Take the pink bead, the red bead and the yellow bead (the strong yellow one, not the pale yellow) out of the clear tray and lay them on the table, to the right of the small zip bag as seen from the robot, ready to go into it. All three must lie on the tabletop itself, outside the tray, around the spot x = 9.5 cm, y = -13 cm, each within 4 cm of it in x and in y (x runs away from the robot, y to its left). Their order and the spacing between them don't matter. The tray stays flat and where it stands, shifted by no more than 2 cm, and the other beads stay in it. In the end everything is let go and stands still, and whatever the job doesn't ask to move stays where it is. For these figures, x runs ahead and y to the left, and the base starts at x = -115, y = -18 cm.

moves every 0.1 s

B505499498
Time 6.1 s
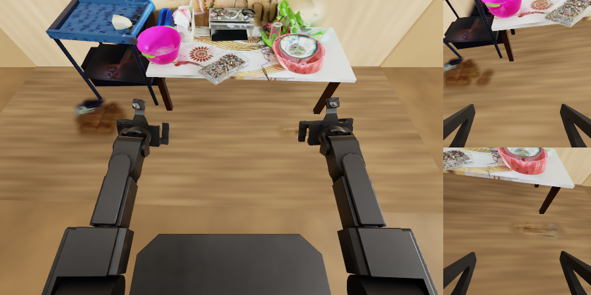C561 R579627348512553584599485496099e581603230 L441629348494554584599513499099e433603231

R501501499 B510497500
R502501499 L502501500 B515496500
R502501499 B518495500
R501500499 B520495500
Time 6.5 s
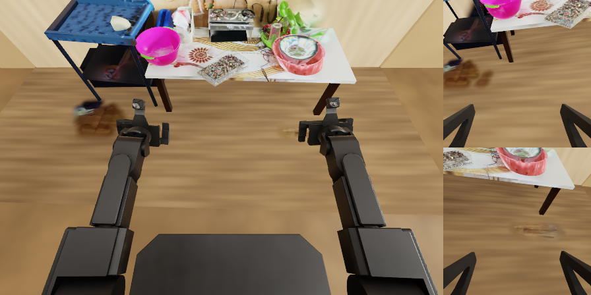C561 R579627348512553584599485496099e581603230 L441629348494554584599513499099e433603230

B520495500
B520495500
B520494500
B520494500
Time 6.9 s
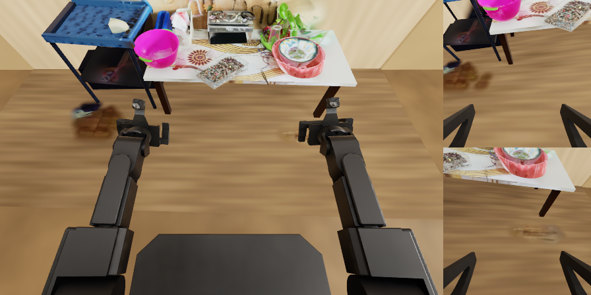C561 R579627348512553584599485496099e581603230 L441629348494554584599513499099e433603230

B520494500
B520494500
B520494500
B520494500
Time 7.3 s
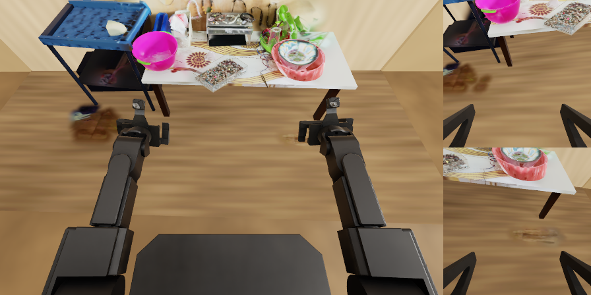C561 R579627348512553584599485496099e581603230 L441629348494554584599513499099e433603230

B520495500
B520495500
B520495500
B520494500
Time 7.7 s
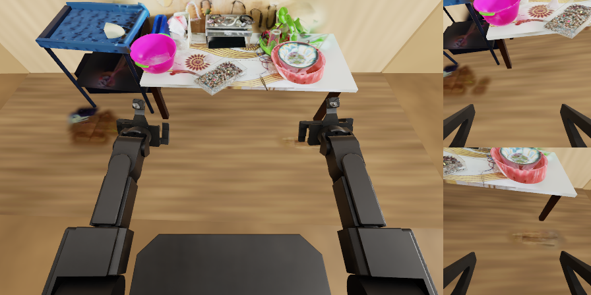C561 R579627348512553584599485496099e581603230 L441629348494554584599513499099e433603230

B520494500
B520494500
B520494500
B520495500
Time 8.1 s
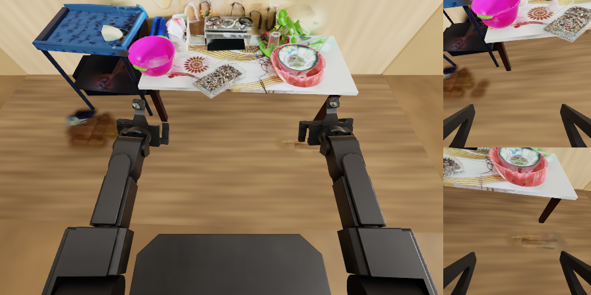C561 R579627348512553584599485496099e581603230 L441629348494554584599513499099e433603230

B520495500
B520495500
B520494500
B520494500
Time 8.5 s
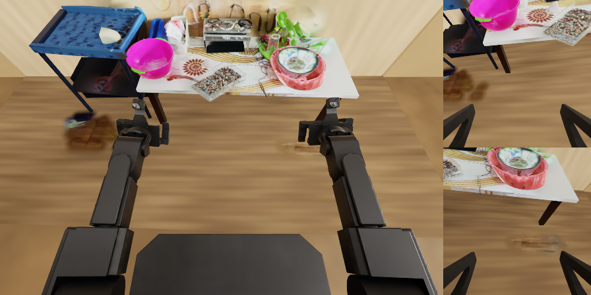C561 R579627348512553584599485496099e581603230 L441629348494554584599513499099e433603230

B520494500
B520494500
B520494500
B520494500
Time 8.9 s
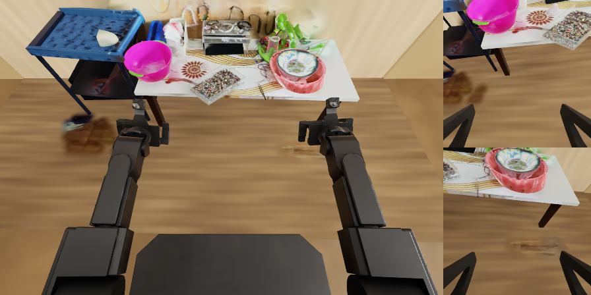C561 R579627348512553584599485496099e581603230 L441629348494554584599513499099e433603230

B520495500
B520495500
B520495500
B520494500
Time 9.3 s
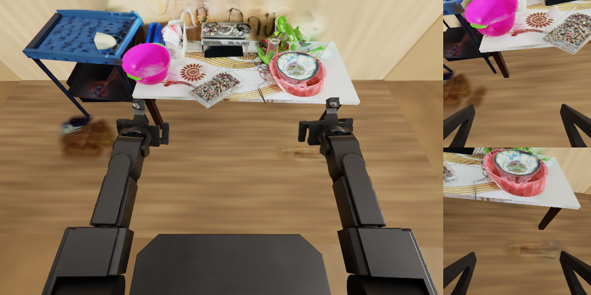C561 R579627348512553584599485496099e581603230 L441629348494554584599513499099e433603230

B520494500
B520494500
B520494500
B520494500
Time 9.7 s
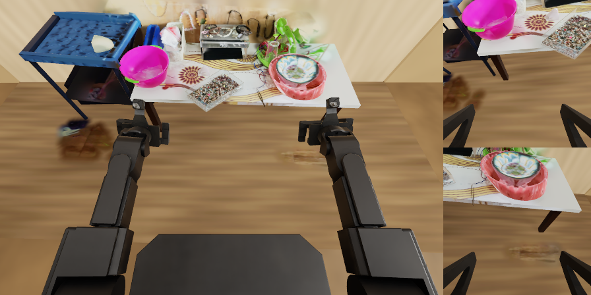C561 R579627348512553584599485496099e581603230 L441629348494554584599513499099e433603230

B520495500
B520495500
B520495500
B520494500
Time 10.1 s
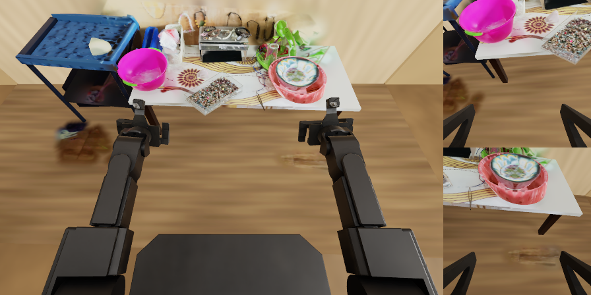C561 R579627348512553584599485496099e581603230 L441629348494554584599513499099e433603230

B520494500
B520494500
B520494500
B520494500
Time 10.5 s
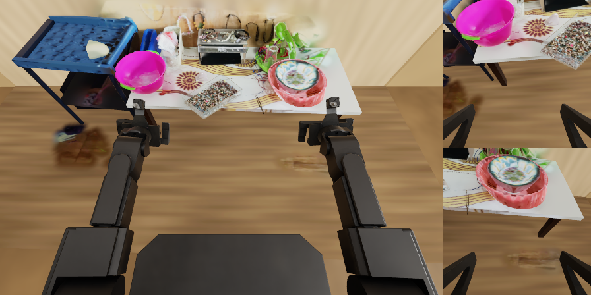C561 R579627348512553584599485496099e581603230 L441629348494554584599513499099e433603230

B520495500
B520495500
B520495500
B520494500
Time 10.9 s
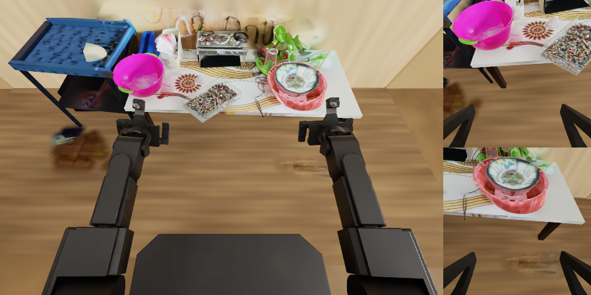C561 R579627348512553584599485496099e581603230 L441629348494554584599513499099e433603230

B520494500
B520494500
B521494500
B521494500
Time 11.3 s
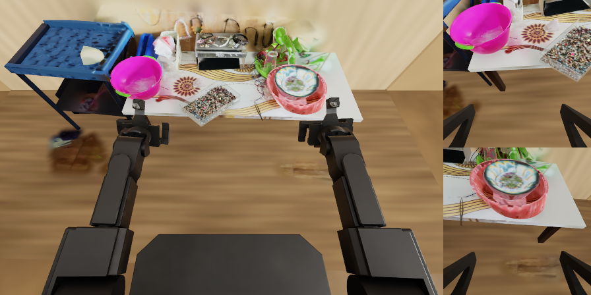C561 R579627348512553584599485496099e581603230 L441629348494554584599513499099e433603230

B521494500
B520495500
B520495500
B520495500
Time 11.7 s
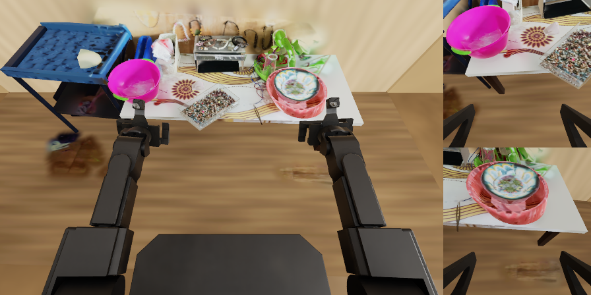C561 R579627348512553584599485496099e581603230 L441629348494554584599513499099e433603231

B520494500
B520494500
B520494500
B520494500
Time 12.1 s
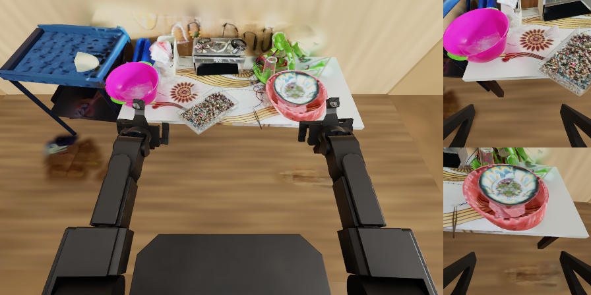C561 R579627348512553584599485496099e581603230 L441629348494554584599513499099e433603230

B520494500
B520495500
B520495500
B520495500
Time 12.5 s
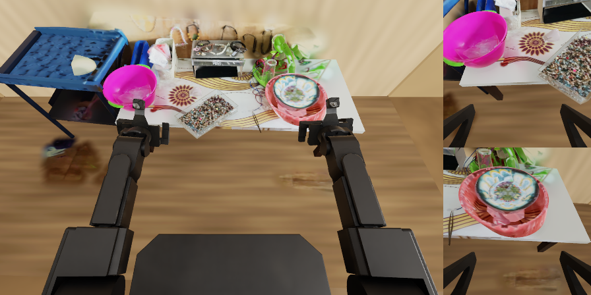C561 R579627348512553584599485496099e581603230 L441629348494554584599513499099e433603230

B520494500
B520494500
B520494500
B520494500
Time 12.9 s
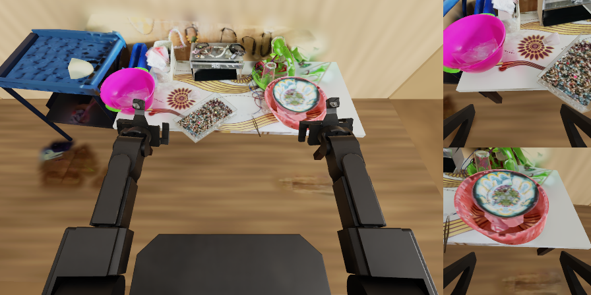C561 R579627348512553584599485496099e581603230 L441629348494554584599513499099e433603230

B520494500
B520494500
B520495500
B520495500
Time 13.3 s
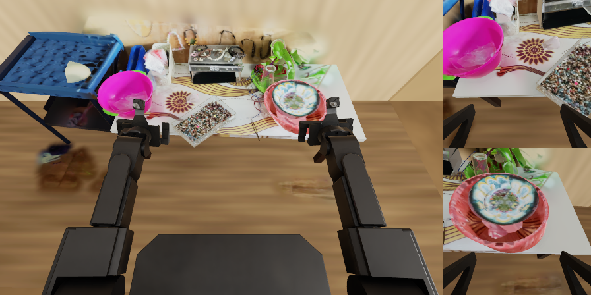C561 R579627348512553584599485496099e581603230 L441629348494554584599513499099e433603230

B520495500
B520494500
B520494500
B520494500
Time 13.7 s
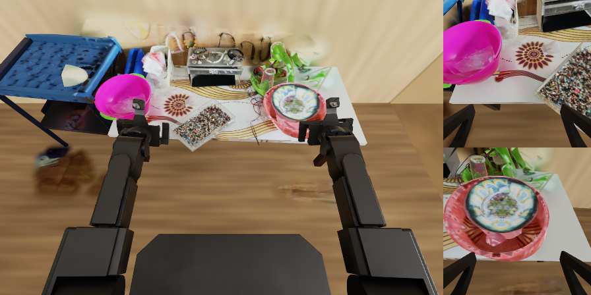C561 R579627348512553584599485496099e581603230 L441629348494554584599513499099e433603230

B520494500
B520495500
B520495500
B520495500
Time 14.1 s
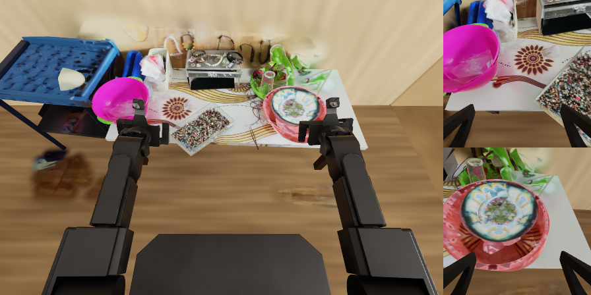C561 R579627348512553584599485496099e581603230 L441629348494554584599513499099e433603230

B520494500
B520494500
B520494500
B520494500
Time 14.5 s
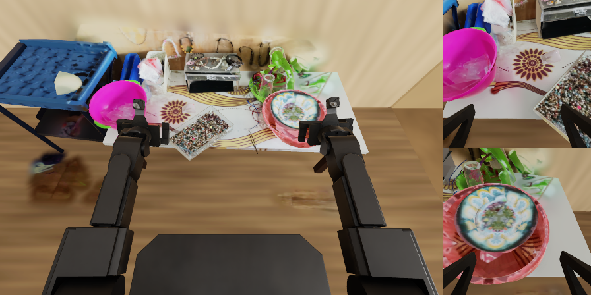C561 R579627348512553584599485496099e581603230 L441629348494554584599513499099e433603230

B520494500
B520494500
B520494500
B520495499
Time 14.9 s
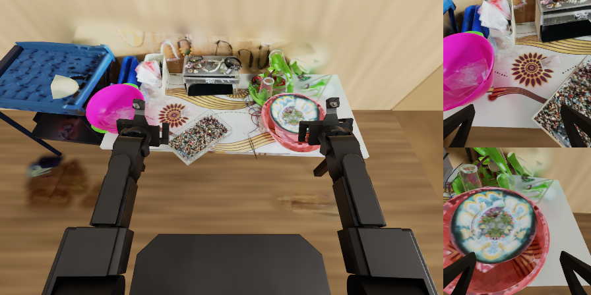C561 R579627348512553584599485496099e581603230 L441629348494554584599513499099e433603230

B520495500
B520495500
B520494500
B520494500
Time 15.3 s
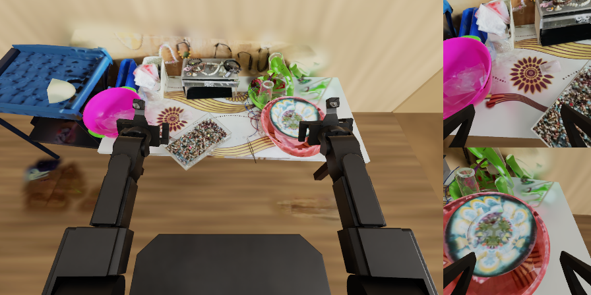C561 R579627348512553584599485496099e581603230 L441629348494554584599513499099e433603230

B520494500
B520494500
B520495500
B520495500
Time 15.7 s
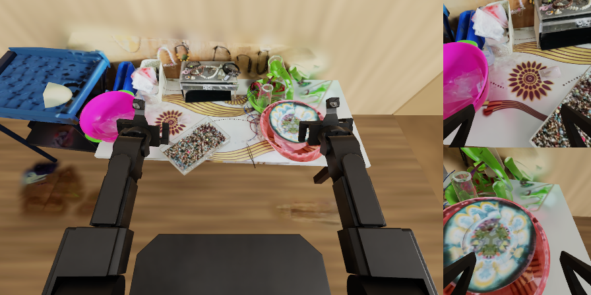C561 R579627348512553584599485496099e581603230 L441629348494554584599513499099e433603230

B520495500
B520494500
B520494500
B520494500
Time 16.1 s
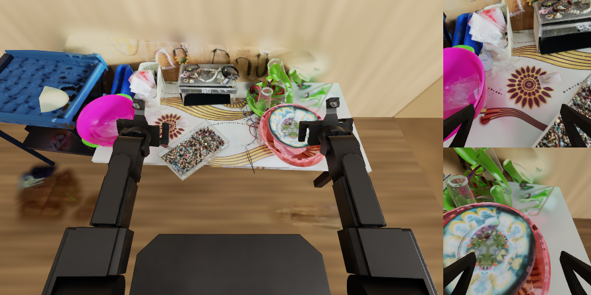C561 R579627348512553584599485496099e581603230 L441629348494554584599513499099e433603230

B520494500
B520494500
B520494500
B520495500
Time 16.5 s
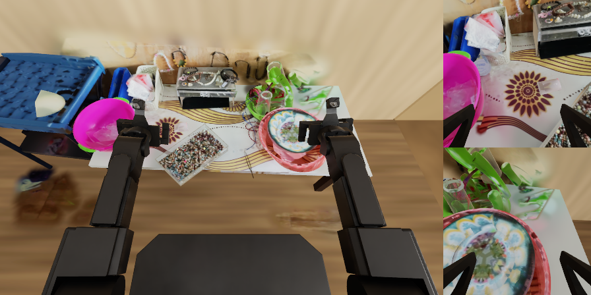C561 R579627348512553584599485496099e581603230 L441629348494554584599513499099e433603230

B520495500
B520495500
B521494500
B521494500
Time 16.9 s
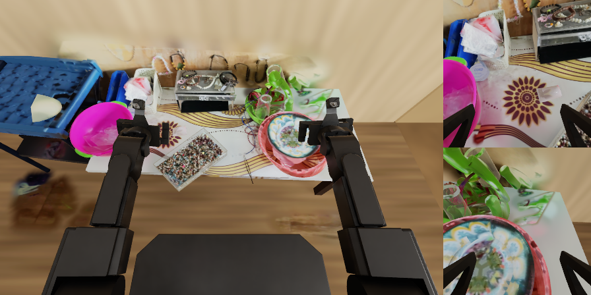C561 R579627348512553584599485496099e581603230 L441629348494554584599513499099e433603230

B520494500
B520494500
B520494500
B520495500
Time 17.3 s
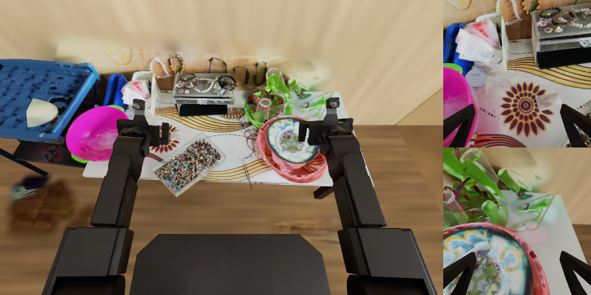C561 R579627348512553584599485496099e581603230 L441629348494554584599513499099e433603230

B520495500
B520495500
B520494500
B520494500
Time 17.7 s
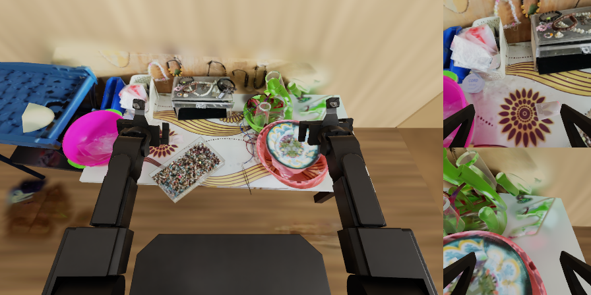C561 R579627348512553584599485496099e581603230 L441629348494554584599513499099e433603230

B520494500
B520494500
B520494500
B520494500
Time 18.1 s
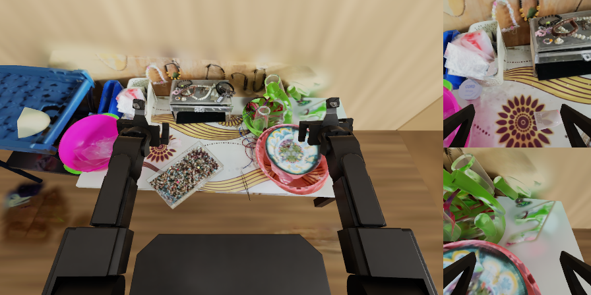C561 R579627348512553584599485496099e581603230 L441629348494554584599513499099e433603230

B520495500
B515496500
B511497500
B506498500
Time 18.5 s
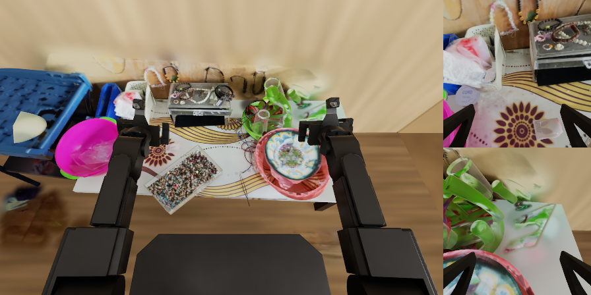C561 R579627348512553584599485496099e581603230 L441629348494554584599513499099e433603230

hold
hold
hold
L505502497497500500460
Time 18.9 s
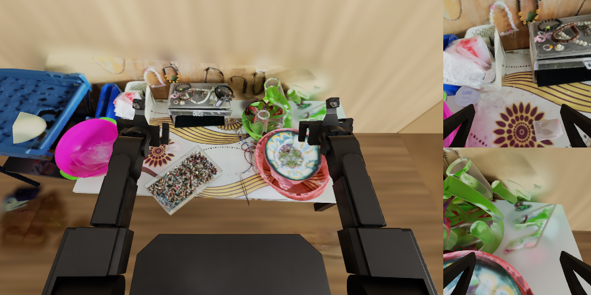C561 R579627348512553584599485496099e581603230 L441629348494555583599513499092e433604230

L511504493494499499460
L523506487490499498460
L535508482487500497460
L546512475484500496474
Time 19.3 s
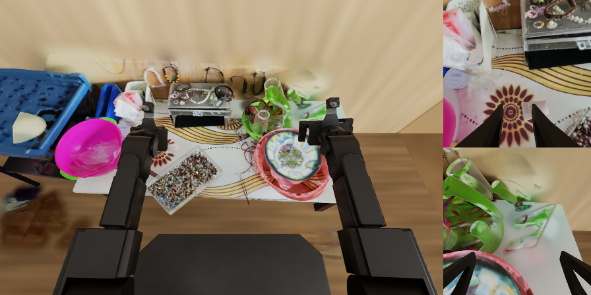C561 R579627348512553584599485496099e581603230 L448634341493570571599511499027e438605230

L549515470481499496490
L554516469480499495500
L554515470480499495500
L551517470480499495500
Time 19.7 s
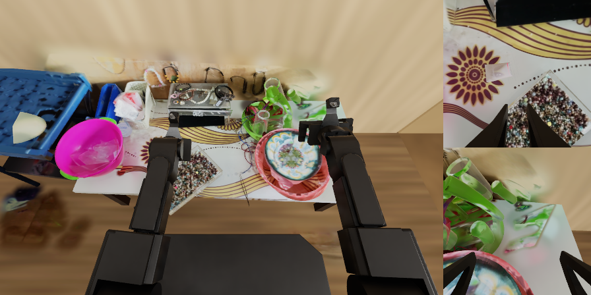C561 R579627348512553584599485496099e581603230 L467642329496588547600505500022e450606230

L549521469479499496500e521500506
L534528475480499496500e509499511
L520532483482501497500
L505525492490499499500
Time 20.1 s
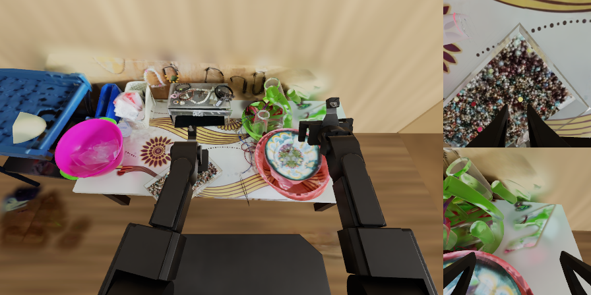C561 R579627348512553584599485496099e581603230 L477652319499597523600502500022e454606233

L504519496497499499500
L503513495e492499502
L503509495e490499503
L500504498
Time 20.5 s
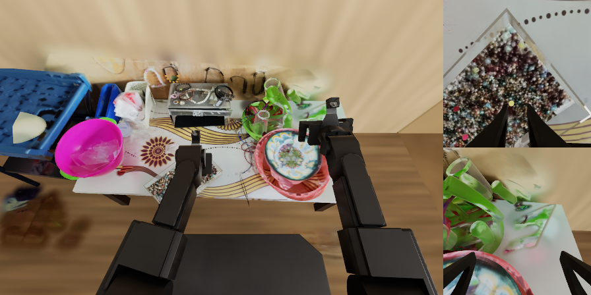C561 R579627348512553584599485496099e581603230 L480656318501598521600499501022e454606234

L496503499
L496502499
L497501499
L497501500
L497500500
L497501500
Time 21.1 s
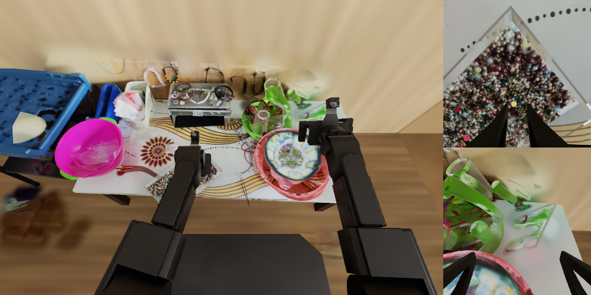C561 R579627348512553584599485496099e581603230 L479657318500598521600500501022e453606234

L498500500
hold
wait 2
L499503500
L498506500
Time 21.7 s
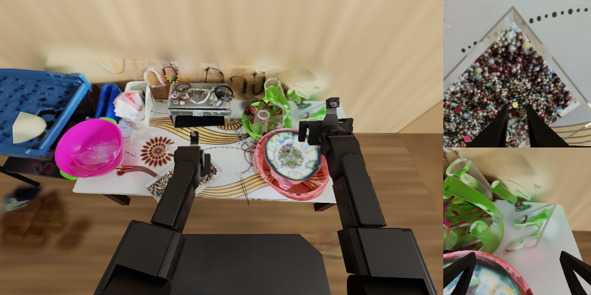C561 R579627348512553584599485496099e581603230 L479658318500598521600500501022e452606234

L497508499
L498508499e491499504
L498506499e490498505
L497504501
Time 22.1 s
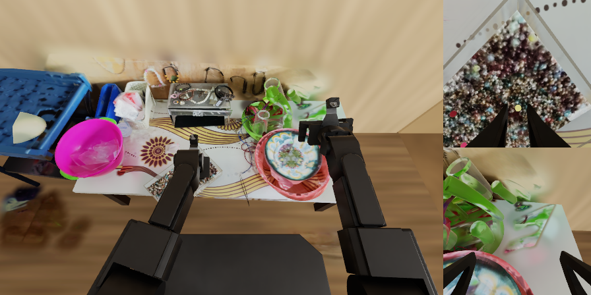C561 R579627348512553584599485496099e581603230 L478661317500598520600500501022e450606235

L501500503500501500484
L502500502500501500484
L501500501500500500494
hold
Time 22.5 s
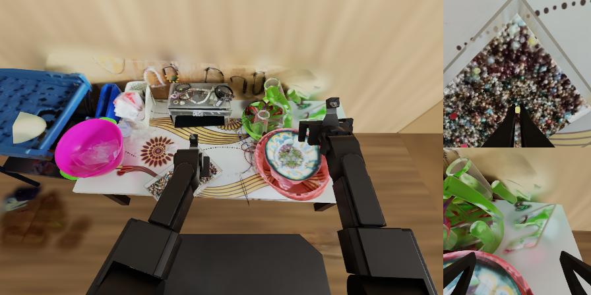C561 R579627348512553584599485496099e581603230 L478661317500598521600500501005e450606235

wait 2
L501494501
L501489501
L501477502
L501466503e490498502
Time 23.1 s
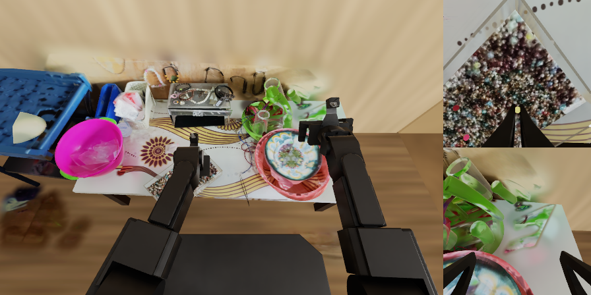C561 R579627348512553584599485496099e581603230 L478657316500599517600500501005e449606235

L499473505504500500500e490498502
L499487505504501500500
L500494503
L501496502
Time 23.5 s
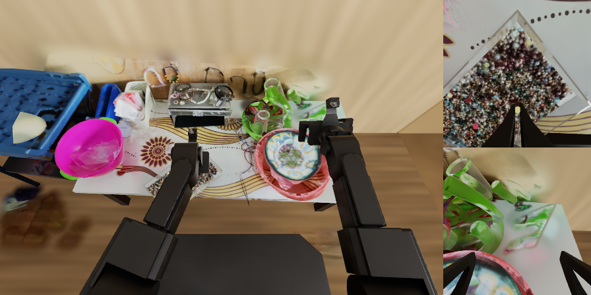C561 R579627348512553584599485496099e581603230 L478653317500598520600500501005e447605236

L501497502
L501497502
L501497502
L501497501
L501497501
L501498501
hold
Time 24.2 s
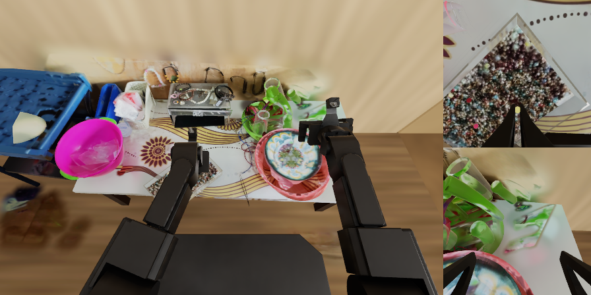C561 R579627348512553584599485496099e581603230 L478652317500598520600500501005e447605236

hold
L500497509
L499495517502500500500
L497494533504500500500
L496497540504500500500
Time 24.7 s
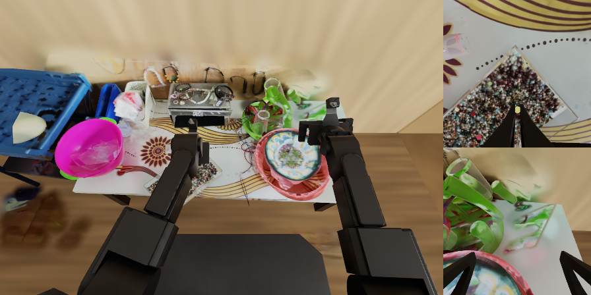C561 R579627348512553584599485496099e581603230 L478649327501597526600499500005e447604243

L494501549504499501500
L493503554505499500500
L495508554504499500500e501481547
L496511551503499500500e503478547
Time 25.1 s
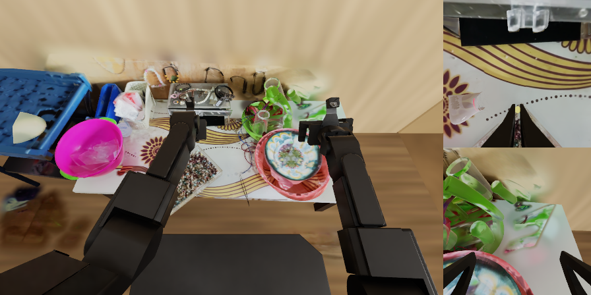C561 R579627348512553584599485496099e581603230 L475647351501593537600499501005e447598259

L497524534502501502500
L499537517501500501500
L503543496498500500500
L503538488496499500500
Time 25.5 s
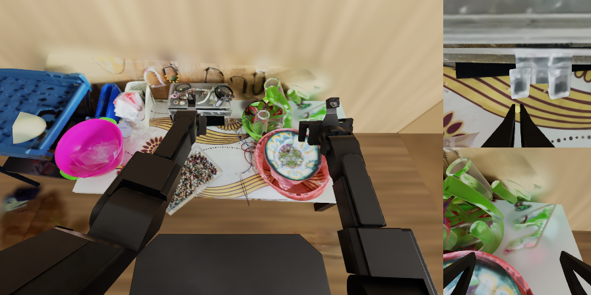C561 R579627348512553584599485496099e581603230 L474657360499590543600501500005e449594268

L502524492
L504517494498500499500
L505510497
L505507498
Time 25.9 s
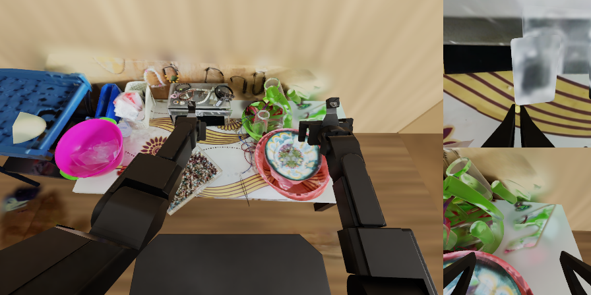C561 R579627348512553584599485496099e581603230 L473662358498591542600502500005e449593269

L505505498
L505503497
L505502497
L505502497
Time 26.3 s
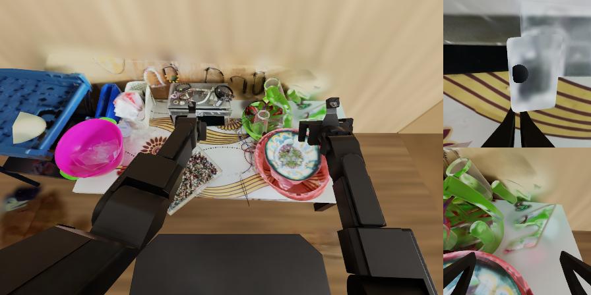C561 R579627348512553584599485496099e581603230 L474662358499591542600501500005e450593269

L504502498
L502502498
L500502498
hold
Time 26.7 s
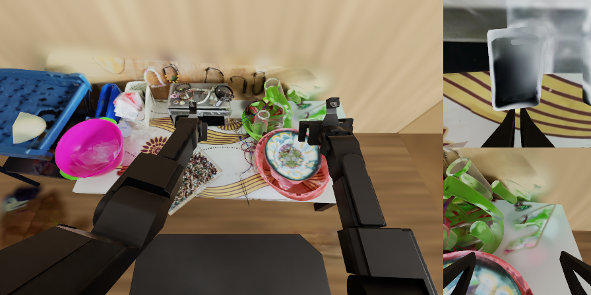C561 R579627348512553584599485496099e581603230 L475663358499591542600501500005e450593269

hold
L500500499501500500510
L500500499501500500510
L501493500500500500507
L500489499
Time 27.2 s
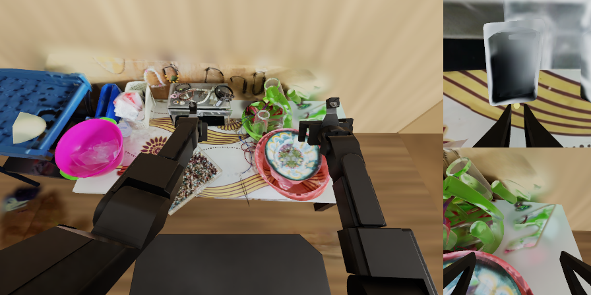C561 R579627348512553584599485496099e581603230 L475662357500591540600500500014e450594269

L500475501500500500508
L498466501499500500508
L492465489500501501505
L485471473499500502500
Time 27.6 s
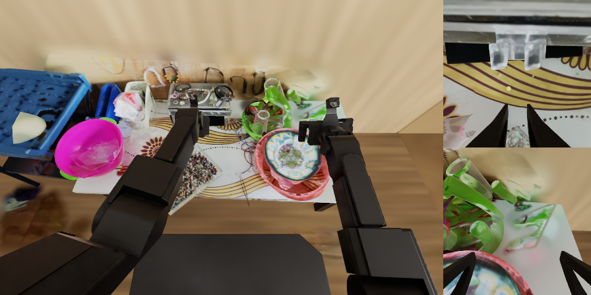C561 R579627348512553584599485496099e581603230 L478653355502593536600497500021e450595266

L478486457499500502500
L479494453499501502500e472514457
L480495453498501502500e473510459
L482492456499502501500
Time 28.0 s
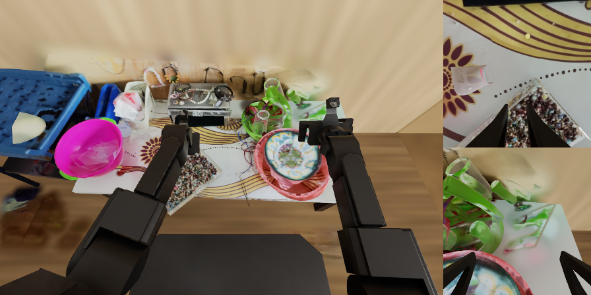C561 R579627348512553584599485496099e581603230 L470651336501596529600499501021e441601249

L484492455499501501500
L483494452498500501500
L482495452497500501500
L481494453497501502500
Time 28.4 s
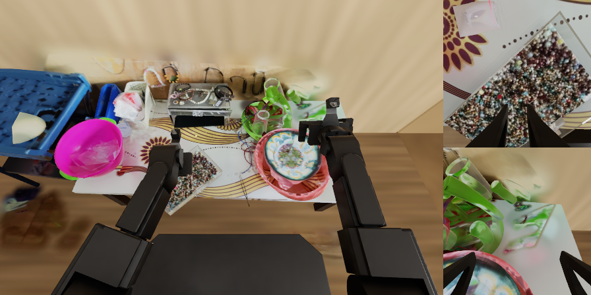C561 R579627348512553584599485496099e581603230 L466651314502598522600498500021e434604232

L483501464499501502500
L486509473499500501500
L490513486
L492514494
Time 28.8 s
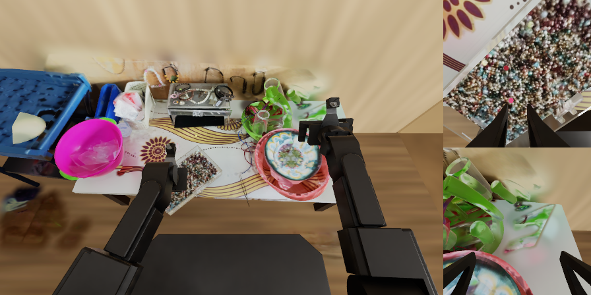C561 R579627348512553584599485496099e581603230 L463654304502598521600498501021e432604223

L492512498
L492511498
L494506499e493497502
L495502499
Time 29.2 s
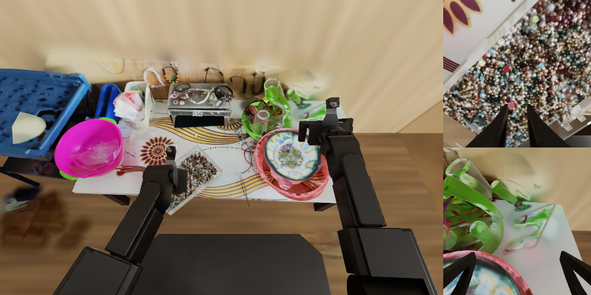C561 R579627348512553584599485496099e581603230 L463658304502598520600497501021e432604223

L493500500
L494500500
L495500500
L495500500
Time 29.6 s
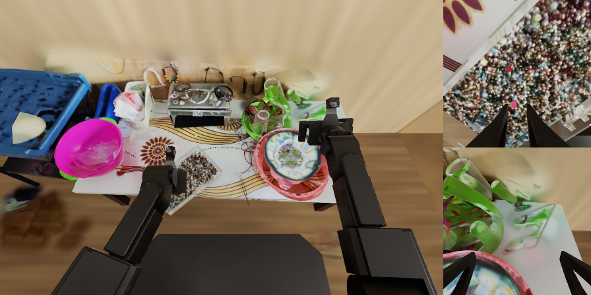C561 R579627348512553584599485496099e581603230 L462658304501598520600498501021e431603223

L496499500
hold
hold
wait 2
L499503501
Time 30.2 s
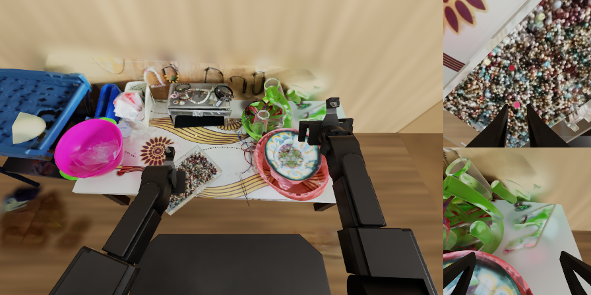C561 R579627348512553584599485496099e581603230 L461658304501598520600499501021e430603223

L499507501
L499509500
L500508499
L501504500500500500484
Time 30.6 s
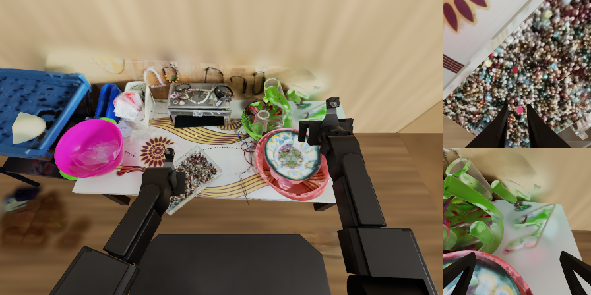C561 R579627348512553584599485496099e581603230 L460660304500598521600500501016e430603223

L502501501500500500484
L502500500500500500495
L502500500
L503500500
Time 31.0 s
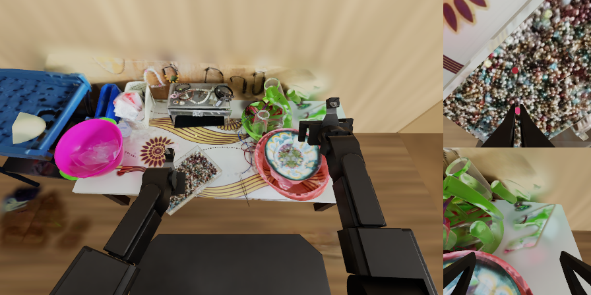C561 R579627348512553584599485496099e581603230 L460660304500598521600500501005e430603223

L502500500
L502495500
L501489500
L501478501
L502468503
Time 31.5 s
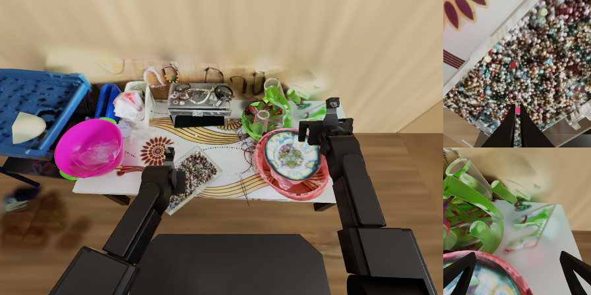C561 R579627348512553584599485496099e581603230 L461656303500598518600500501005e430603223

L500475504
L498488503
L497496501
L497498500
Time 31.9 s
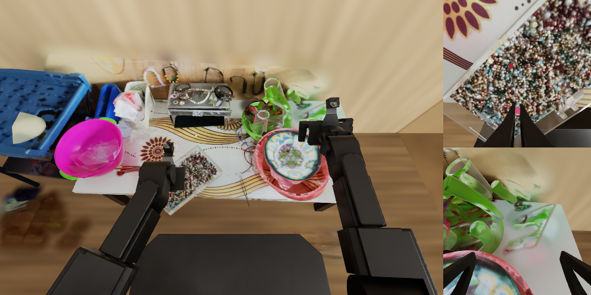C561 R579627348512553584599485496099e581603230 L462652304501598520600499501005e429603223

L497499500
L497499500
L498499500
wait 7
L501498507
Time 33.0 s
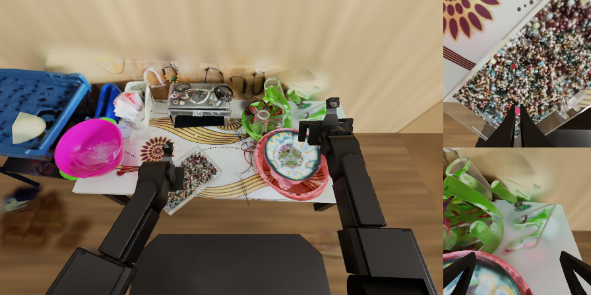C561 R579627348512553584599485496099e581603230 L461652304500598521600500501005e429603224

L502496515501500500500
L505494529503500500500
L508494538504500499500
L511498544504500499500
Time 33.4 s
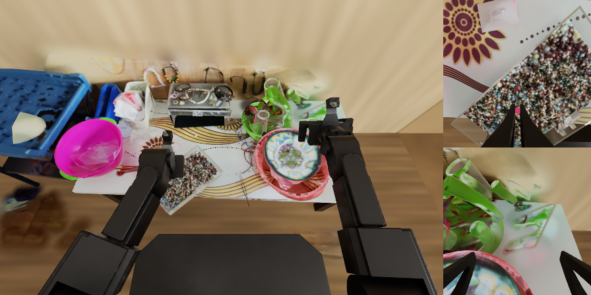C561 R579627348512553584599485496099e581603230 L460649316498596526600501501005e430602232

L516501548503500498500
L517503549503500499500
L516504549503500499500
L517506546502500498500
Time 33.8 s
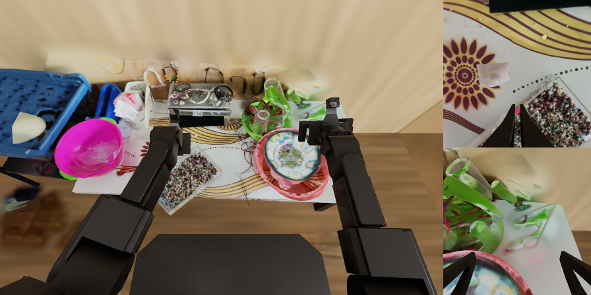C561 R579627348512553584599485496099e581603230 L464648336498594534600502501005e435600248

L517507546502500498500
L516510546502500498500
L516513545501500498500
L512525528500499498500
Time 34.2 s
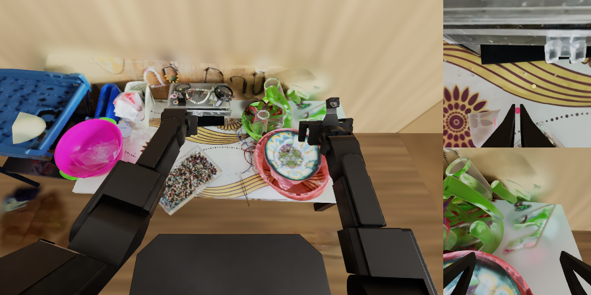C561 R579627348512553584599485496099e581603230 L468649357499591542600501500005e441595263

L510534511500499498500
L507537495497499499500
L506533491496499499500
L508520496
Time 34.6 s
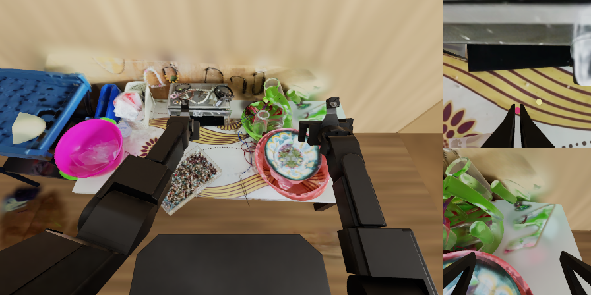C561 R579627348512553584599485496099e581603230 L467660357497591542600503500005e444594267

L509512499499500497500
L509506500500500497500
L509505499
L510504499
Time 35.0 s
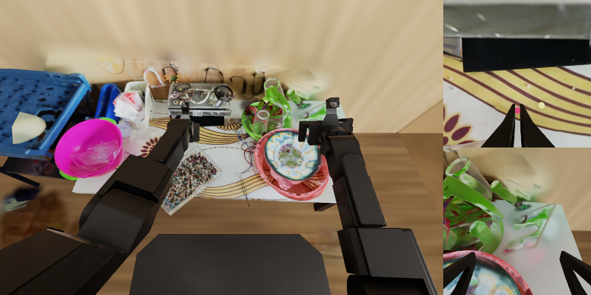C561 R579627348512553584599485496099e581603230 L467663357497590543600503500005e444593268

L510503499499499497500
L510500500499499497500
L510500500
L510500500
L510500500
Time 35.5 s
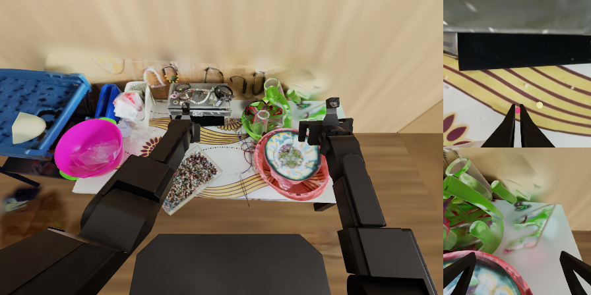C561 R579627348512553584599485496099e581603230 L469663357499591542600501501005e445593268

L507499500
L503500500
hold
hold
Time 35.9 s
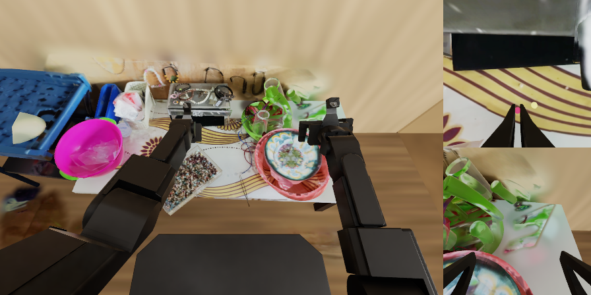C561 R579627348512553584599485496099e581603230 L470663357499591542600500501005e446593268

hold
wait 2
L500499500500500500509
L500499500500500500509
L500492500499500500507
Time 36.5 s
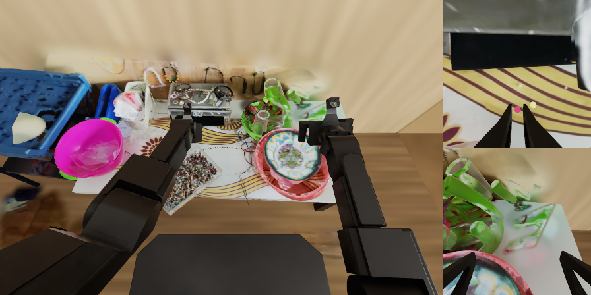C561 R579627348512553584599485496099e581603230 L470663357500591541600500501013e446594268

L500486500
L499471501499501500509
L497461498498501501508
L489468479498501501505
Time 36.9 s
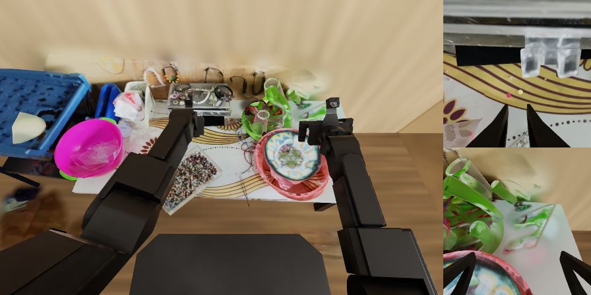C561 R579627348512553584599485496099e581603230 L473652355502594535600497501021e445595265

L479480458497500502500
L474496441495500503500
L478499439495501502500
L480495444497502502500
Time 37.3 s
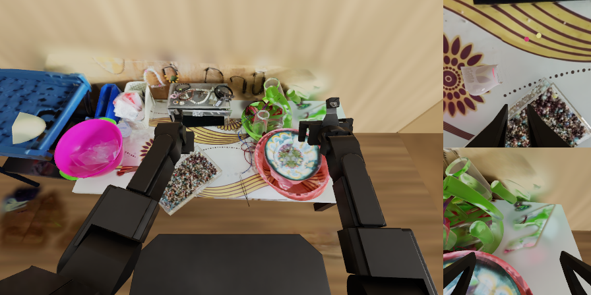C561 R579627348512553584599485496099e581603230 L466651333502597526600498501022e437600249

L480493446497501502500
L482502455497501502500
L485510465498501502500
L489514481
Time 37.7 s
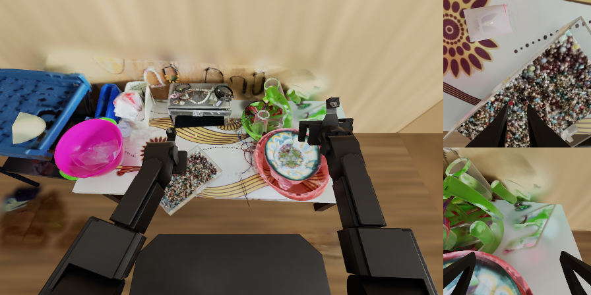C561 R579627348512553584599485496099e581603230 L462653317501598521600499501022e431602236

L491515491
L492513496
L492512495e493497501
L494507496e493497502
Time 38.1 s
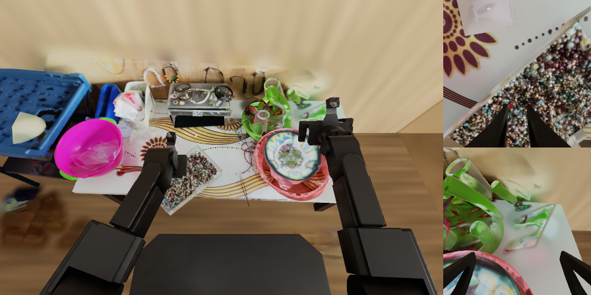C561 R579627348512553584599485496099e581603230 L461657316502598522600498501022e431603234

L492504496499501503500
L493502498
L494501498
L493501498
L493501499
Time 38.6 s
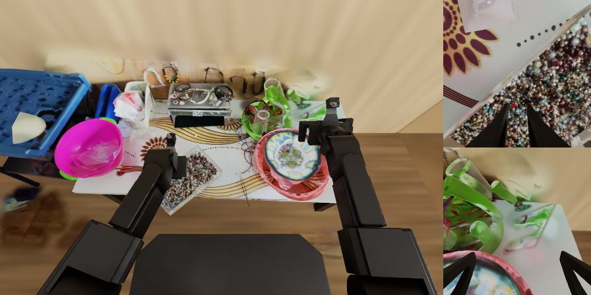C561 R579627348512553584599485496099e581603230 L461657316501598521600499501022e430602234

L495501499
L498501499
hold
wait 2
L498504499
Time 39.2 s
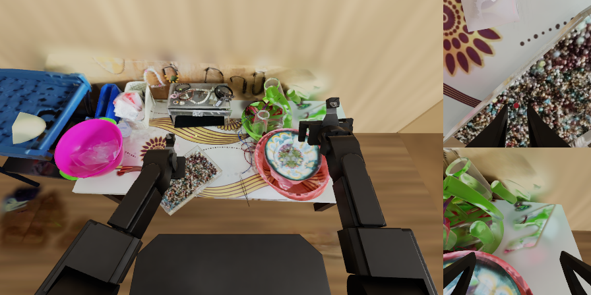C561 R579627348512553584599485496099e581603230 L460658316500598521600500500022e429602234

L497508499
L498509498
L499508498
L501504499499500499484
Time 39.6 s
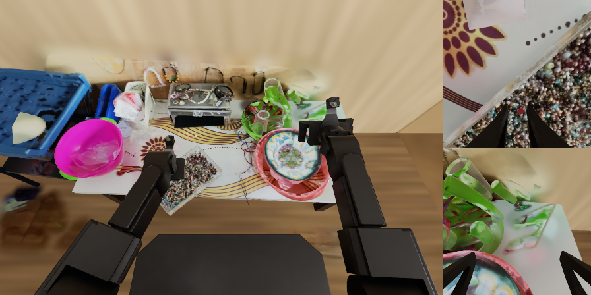C561 R579627348512553584599485496099e581603230 L459661316499598521600501501017e429602234

L502501499499500499484
L501500500500500499494
hold
hold
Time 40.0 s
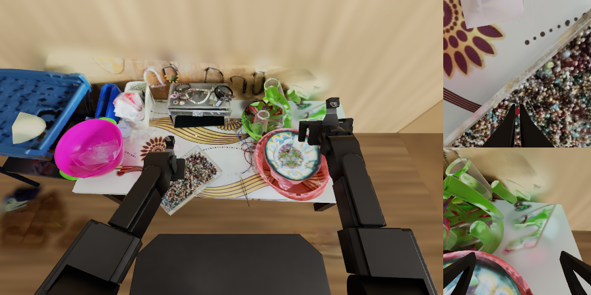C561 R579627348512553584599485496099e581603230 L459661316500598521600500500005e429602234

hold
L501494499
L501489499
L501477501
L500467503
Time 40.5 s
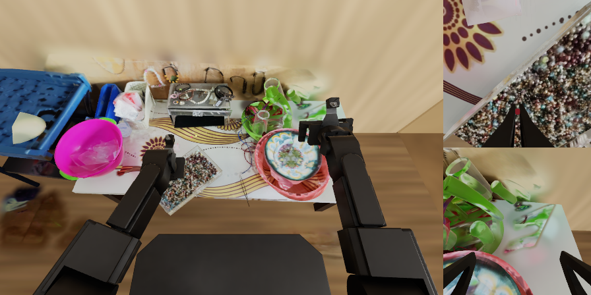C561 R579627348512553584599485496099e581603230 L459656315501598518600499500005e429602234

L500475505
L500488504
L500496501
L499497501
L499498500
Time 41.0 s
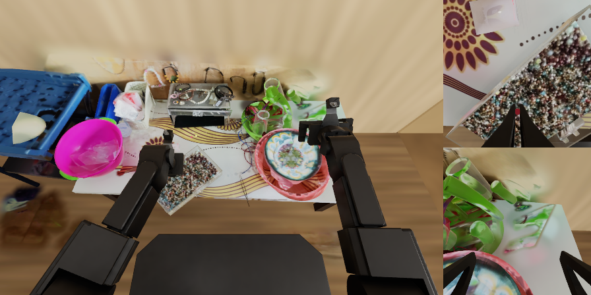C561 R579627348512553584599485496099e581603230 L460652316501598520600499500005e428601234

L499498500
hold
hold
hold
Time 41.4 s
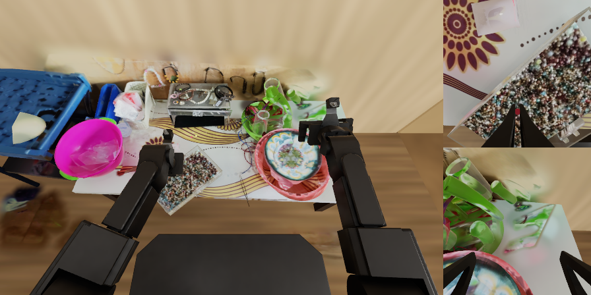C561 R579627348512553584599485496099e581603230 L459652316501598521600499500005e428601234

hold
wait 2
L501497509
L502495517502500500500
L505493534505500500500
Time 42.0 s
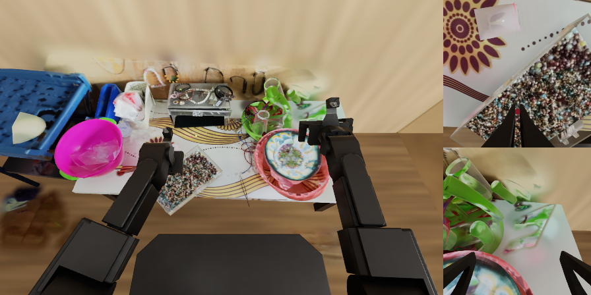C561 R579627348512553584599485496099e581603230 L459651319500597523600500500005e428601237

L508493545506500500500
L513496553506500500500
L517499557506500499500
L516505557505500499500
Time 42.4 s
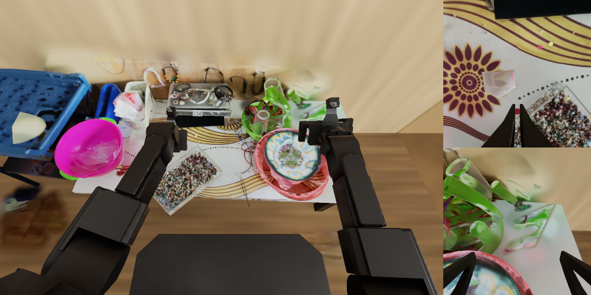C561 R579627348512553584599485496099e581603230 L461648340499594534600501501005e433599251

L515508555505500499500
L513522537503500499500
L511533519501500499500
L507537502499500499500
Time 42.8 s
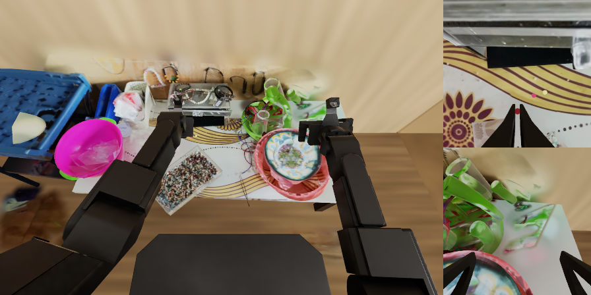C561 R579627348512553584599485496099e581603230 L463654355498591543600502500005e438595263

L506532495
L506520497499499498500
L509512500
L509506502
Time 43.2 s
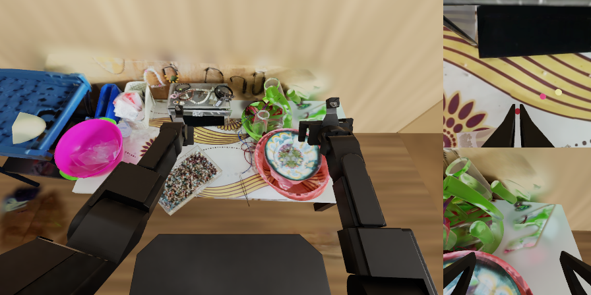C561 R579627348512553584599485496099e581603230 L463663353498591542600502501005e440595264

L509503503500500498500
L508500503
L509499502
L509499502
L509499502
L509499502
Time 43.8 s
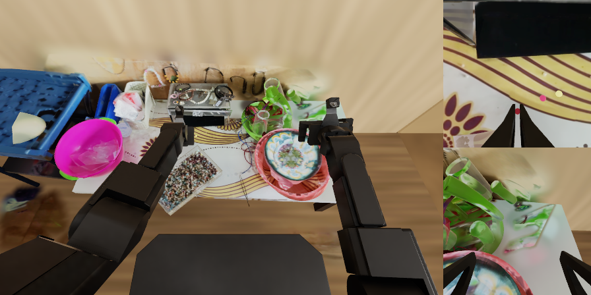C561 R579627348512553584599485496099e581603230 L463663354498591542600501501005e440595264

L508499502
L504499501
hold
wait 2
L499499501501500500510
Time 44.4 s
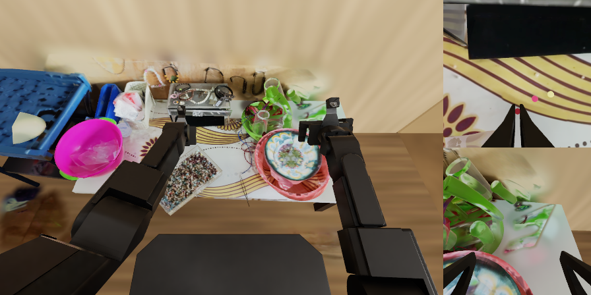C561 R579627348512553584599485496099e581603230 L465663354500591542600500501006e441595265

L499499501501500500510
L499495500500500500507
L499491499
L499482500501500500527
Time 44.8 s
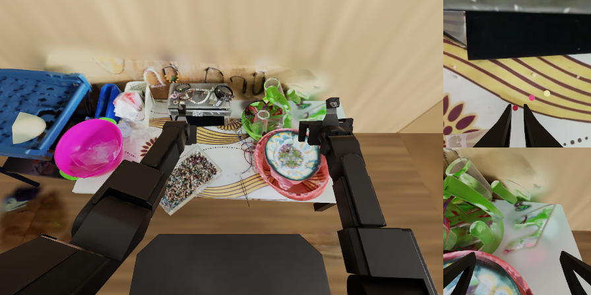C561 R579627348512553584599485496099e581603230 L466661354501591541600499501019e441595264

L500474501502501500527
L498469494502501501515
L493465489
L495470488503500501500
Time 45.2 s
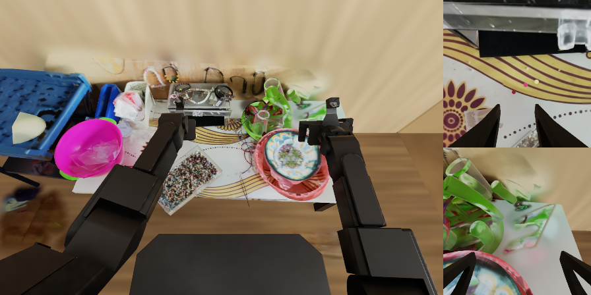C561 R579627348512553584599485496099e581603230 L466650352501592540600498501040e439596260

L497476490503501501500
L498485491
L496490492
L496496494
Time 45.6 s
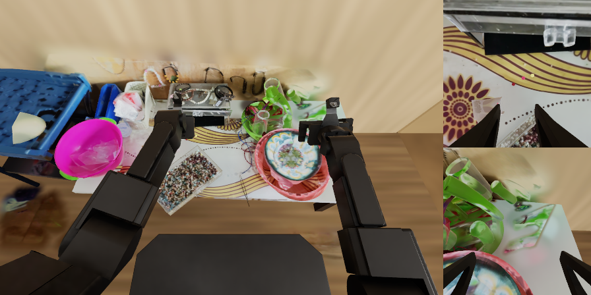C561 R579627348512553584599485496099e581603230 L467644349502591542600497501040e437597257

L497500496
L496501497
L496501497
L496501497
L496501497
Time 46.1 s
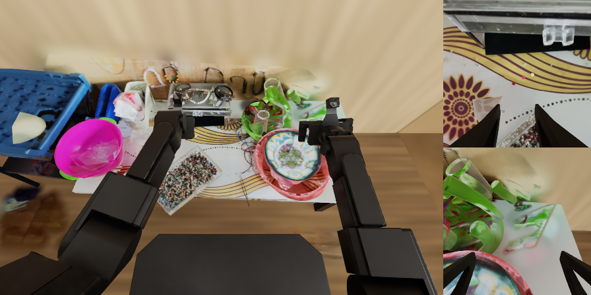C561 R579627348512553584599485496099e581603230 L466644349502591542600498500040e437598257

L496501497
L498501498
L499499500
hold
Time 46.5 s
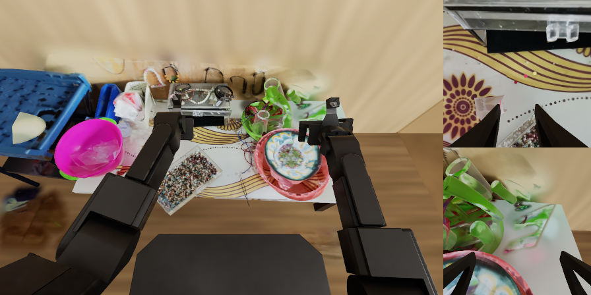C561 R579627348512553584599485496099e581603230 L466644348501591542600499500040e436598256

hold
hold
hold
hold
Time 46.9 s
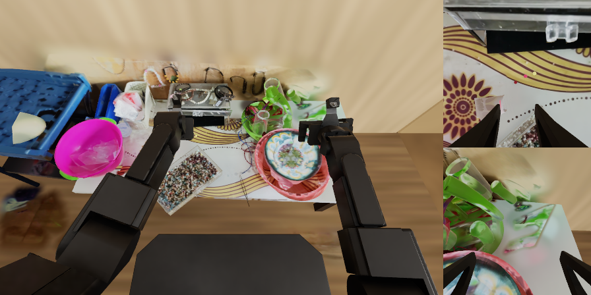C561 R579627348512553584599485496099e581603230 L466644348501591542600499500040e436598256

hold
hold
hold
hold
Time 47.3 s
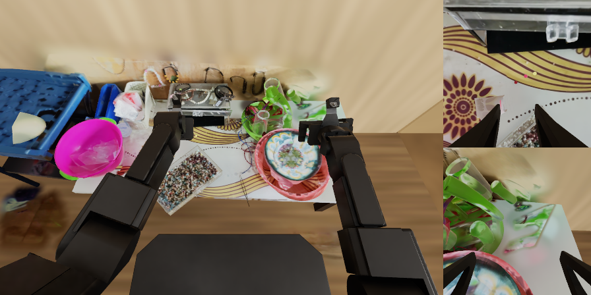C561 R579627348512553584599485496099e581603230 L466644348501591542600499500040e436598256

hold
hold
hold
hold
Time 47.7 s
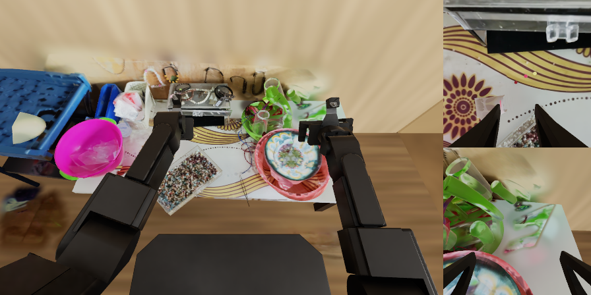C561 R579627348512553584599485496099e581603230 L466644348501591542600499500040e436598256

done
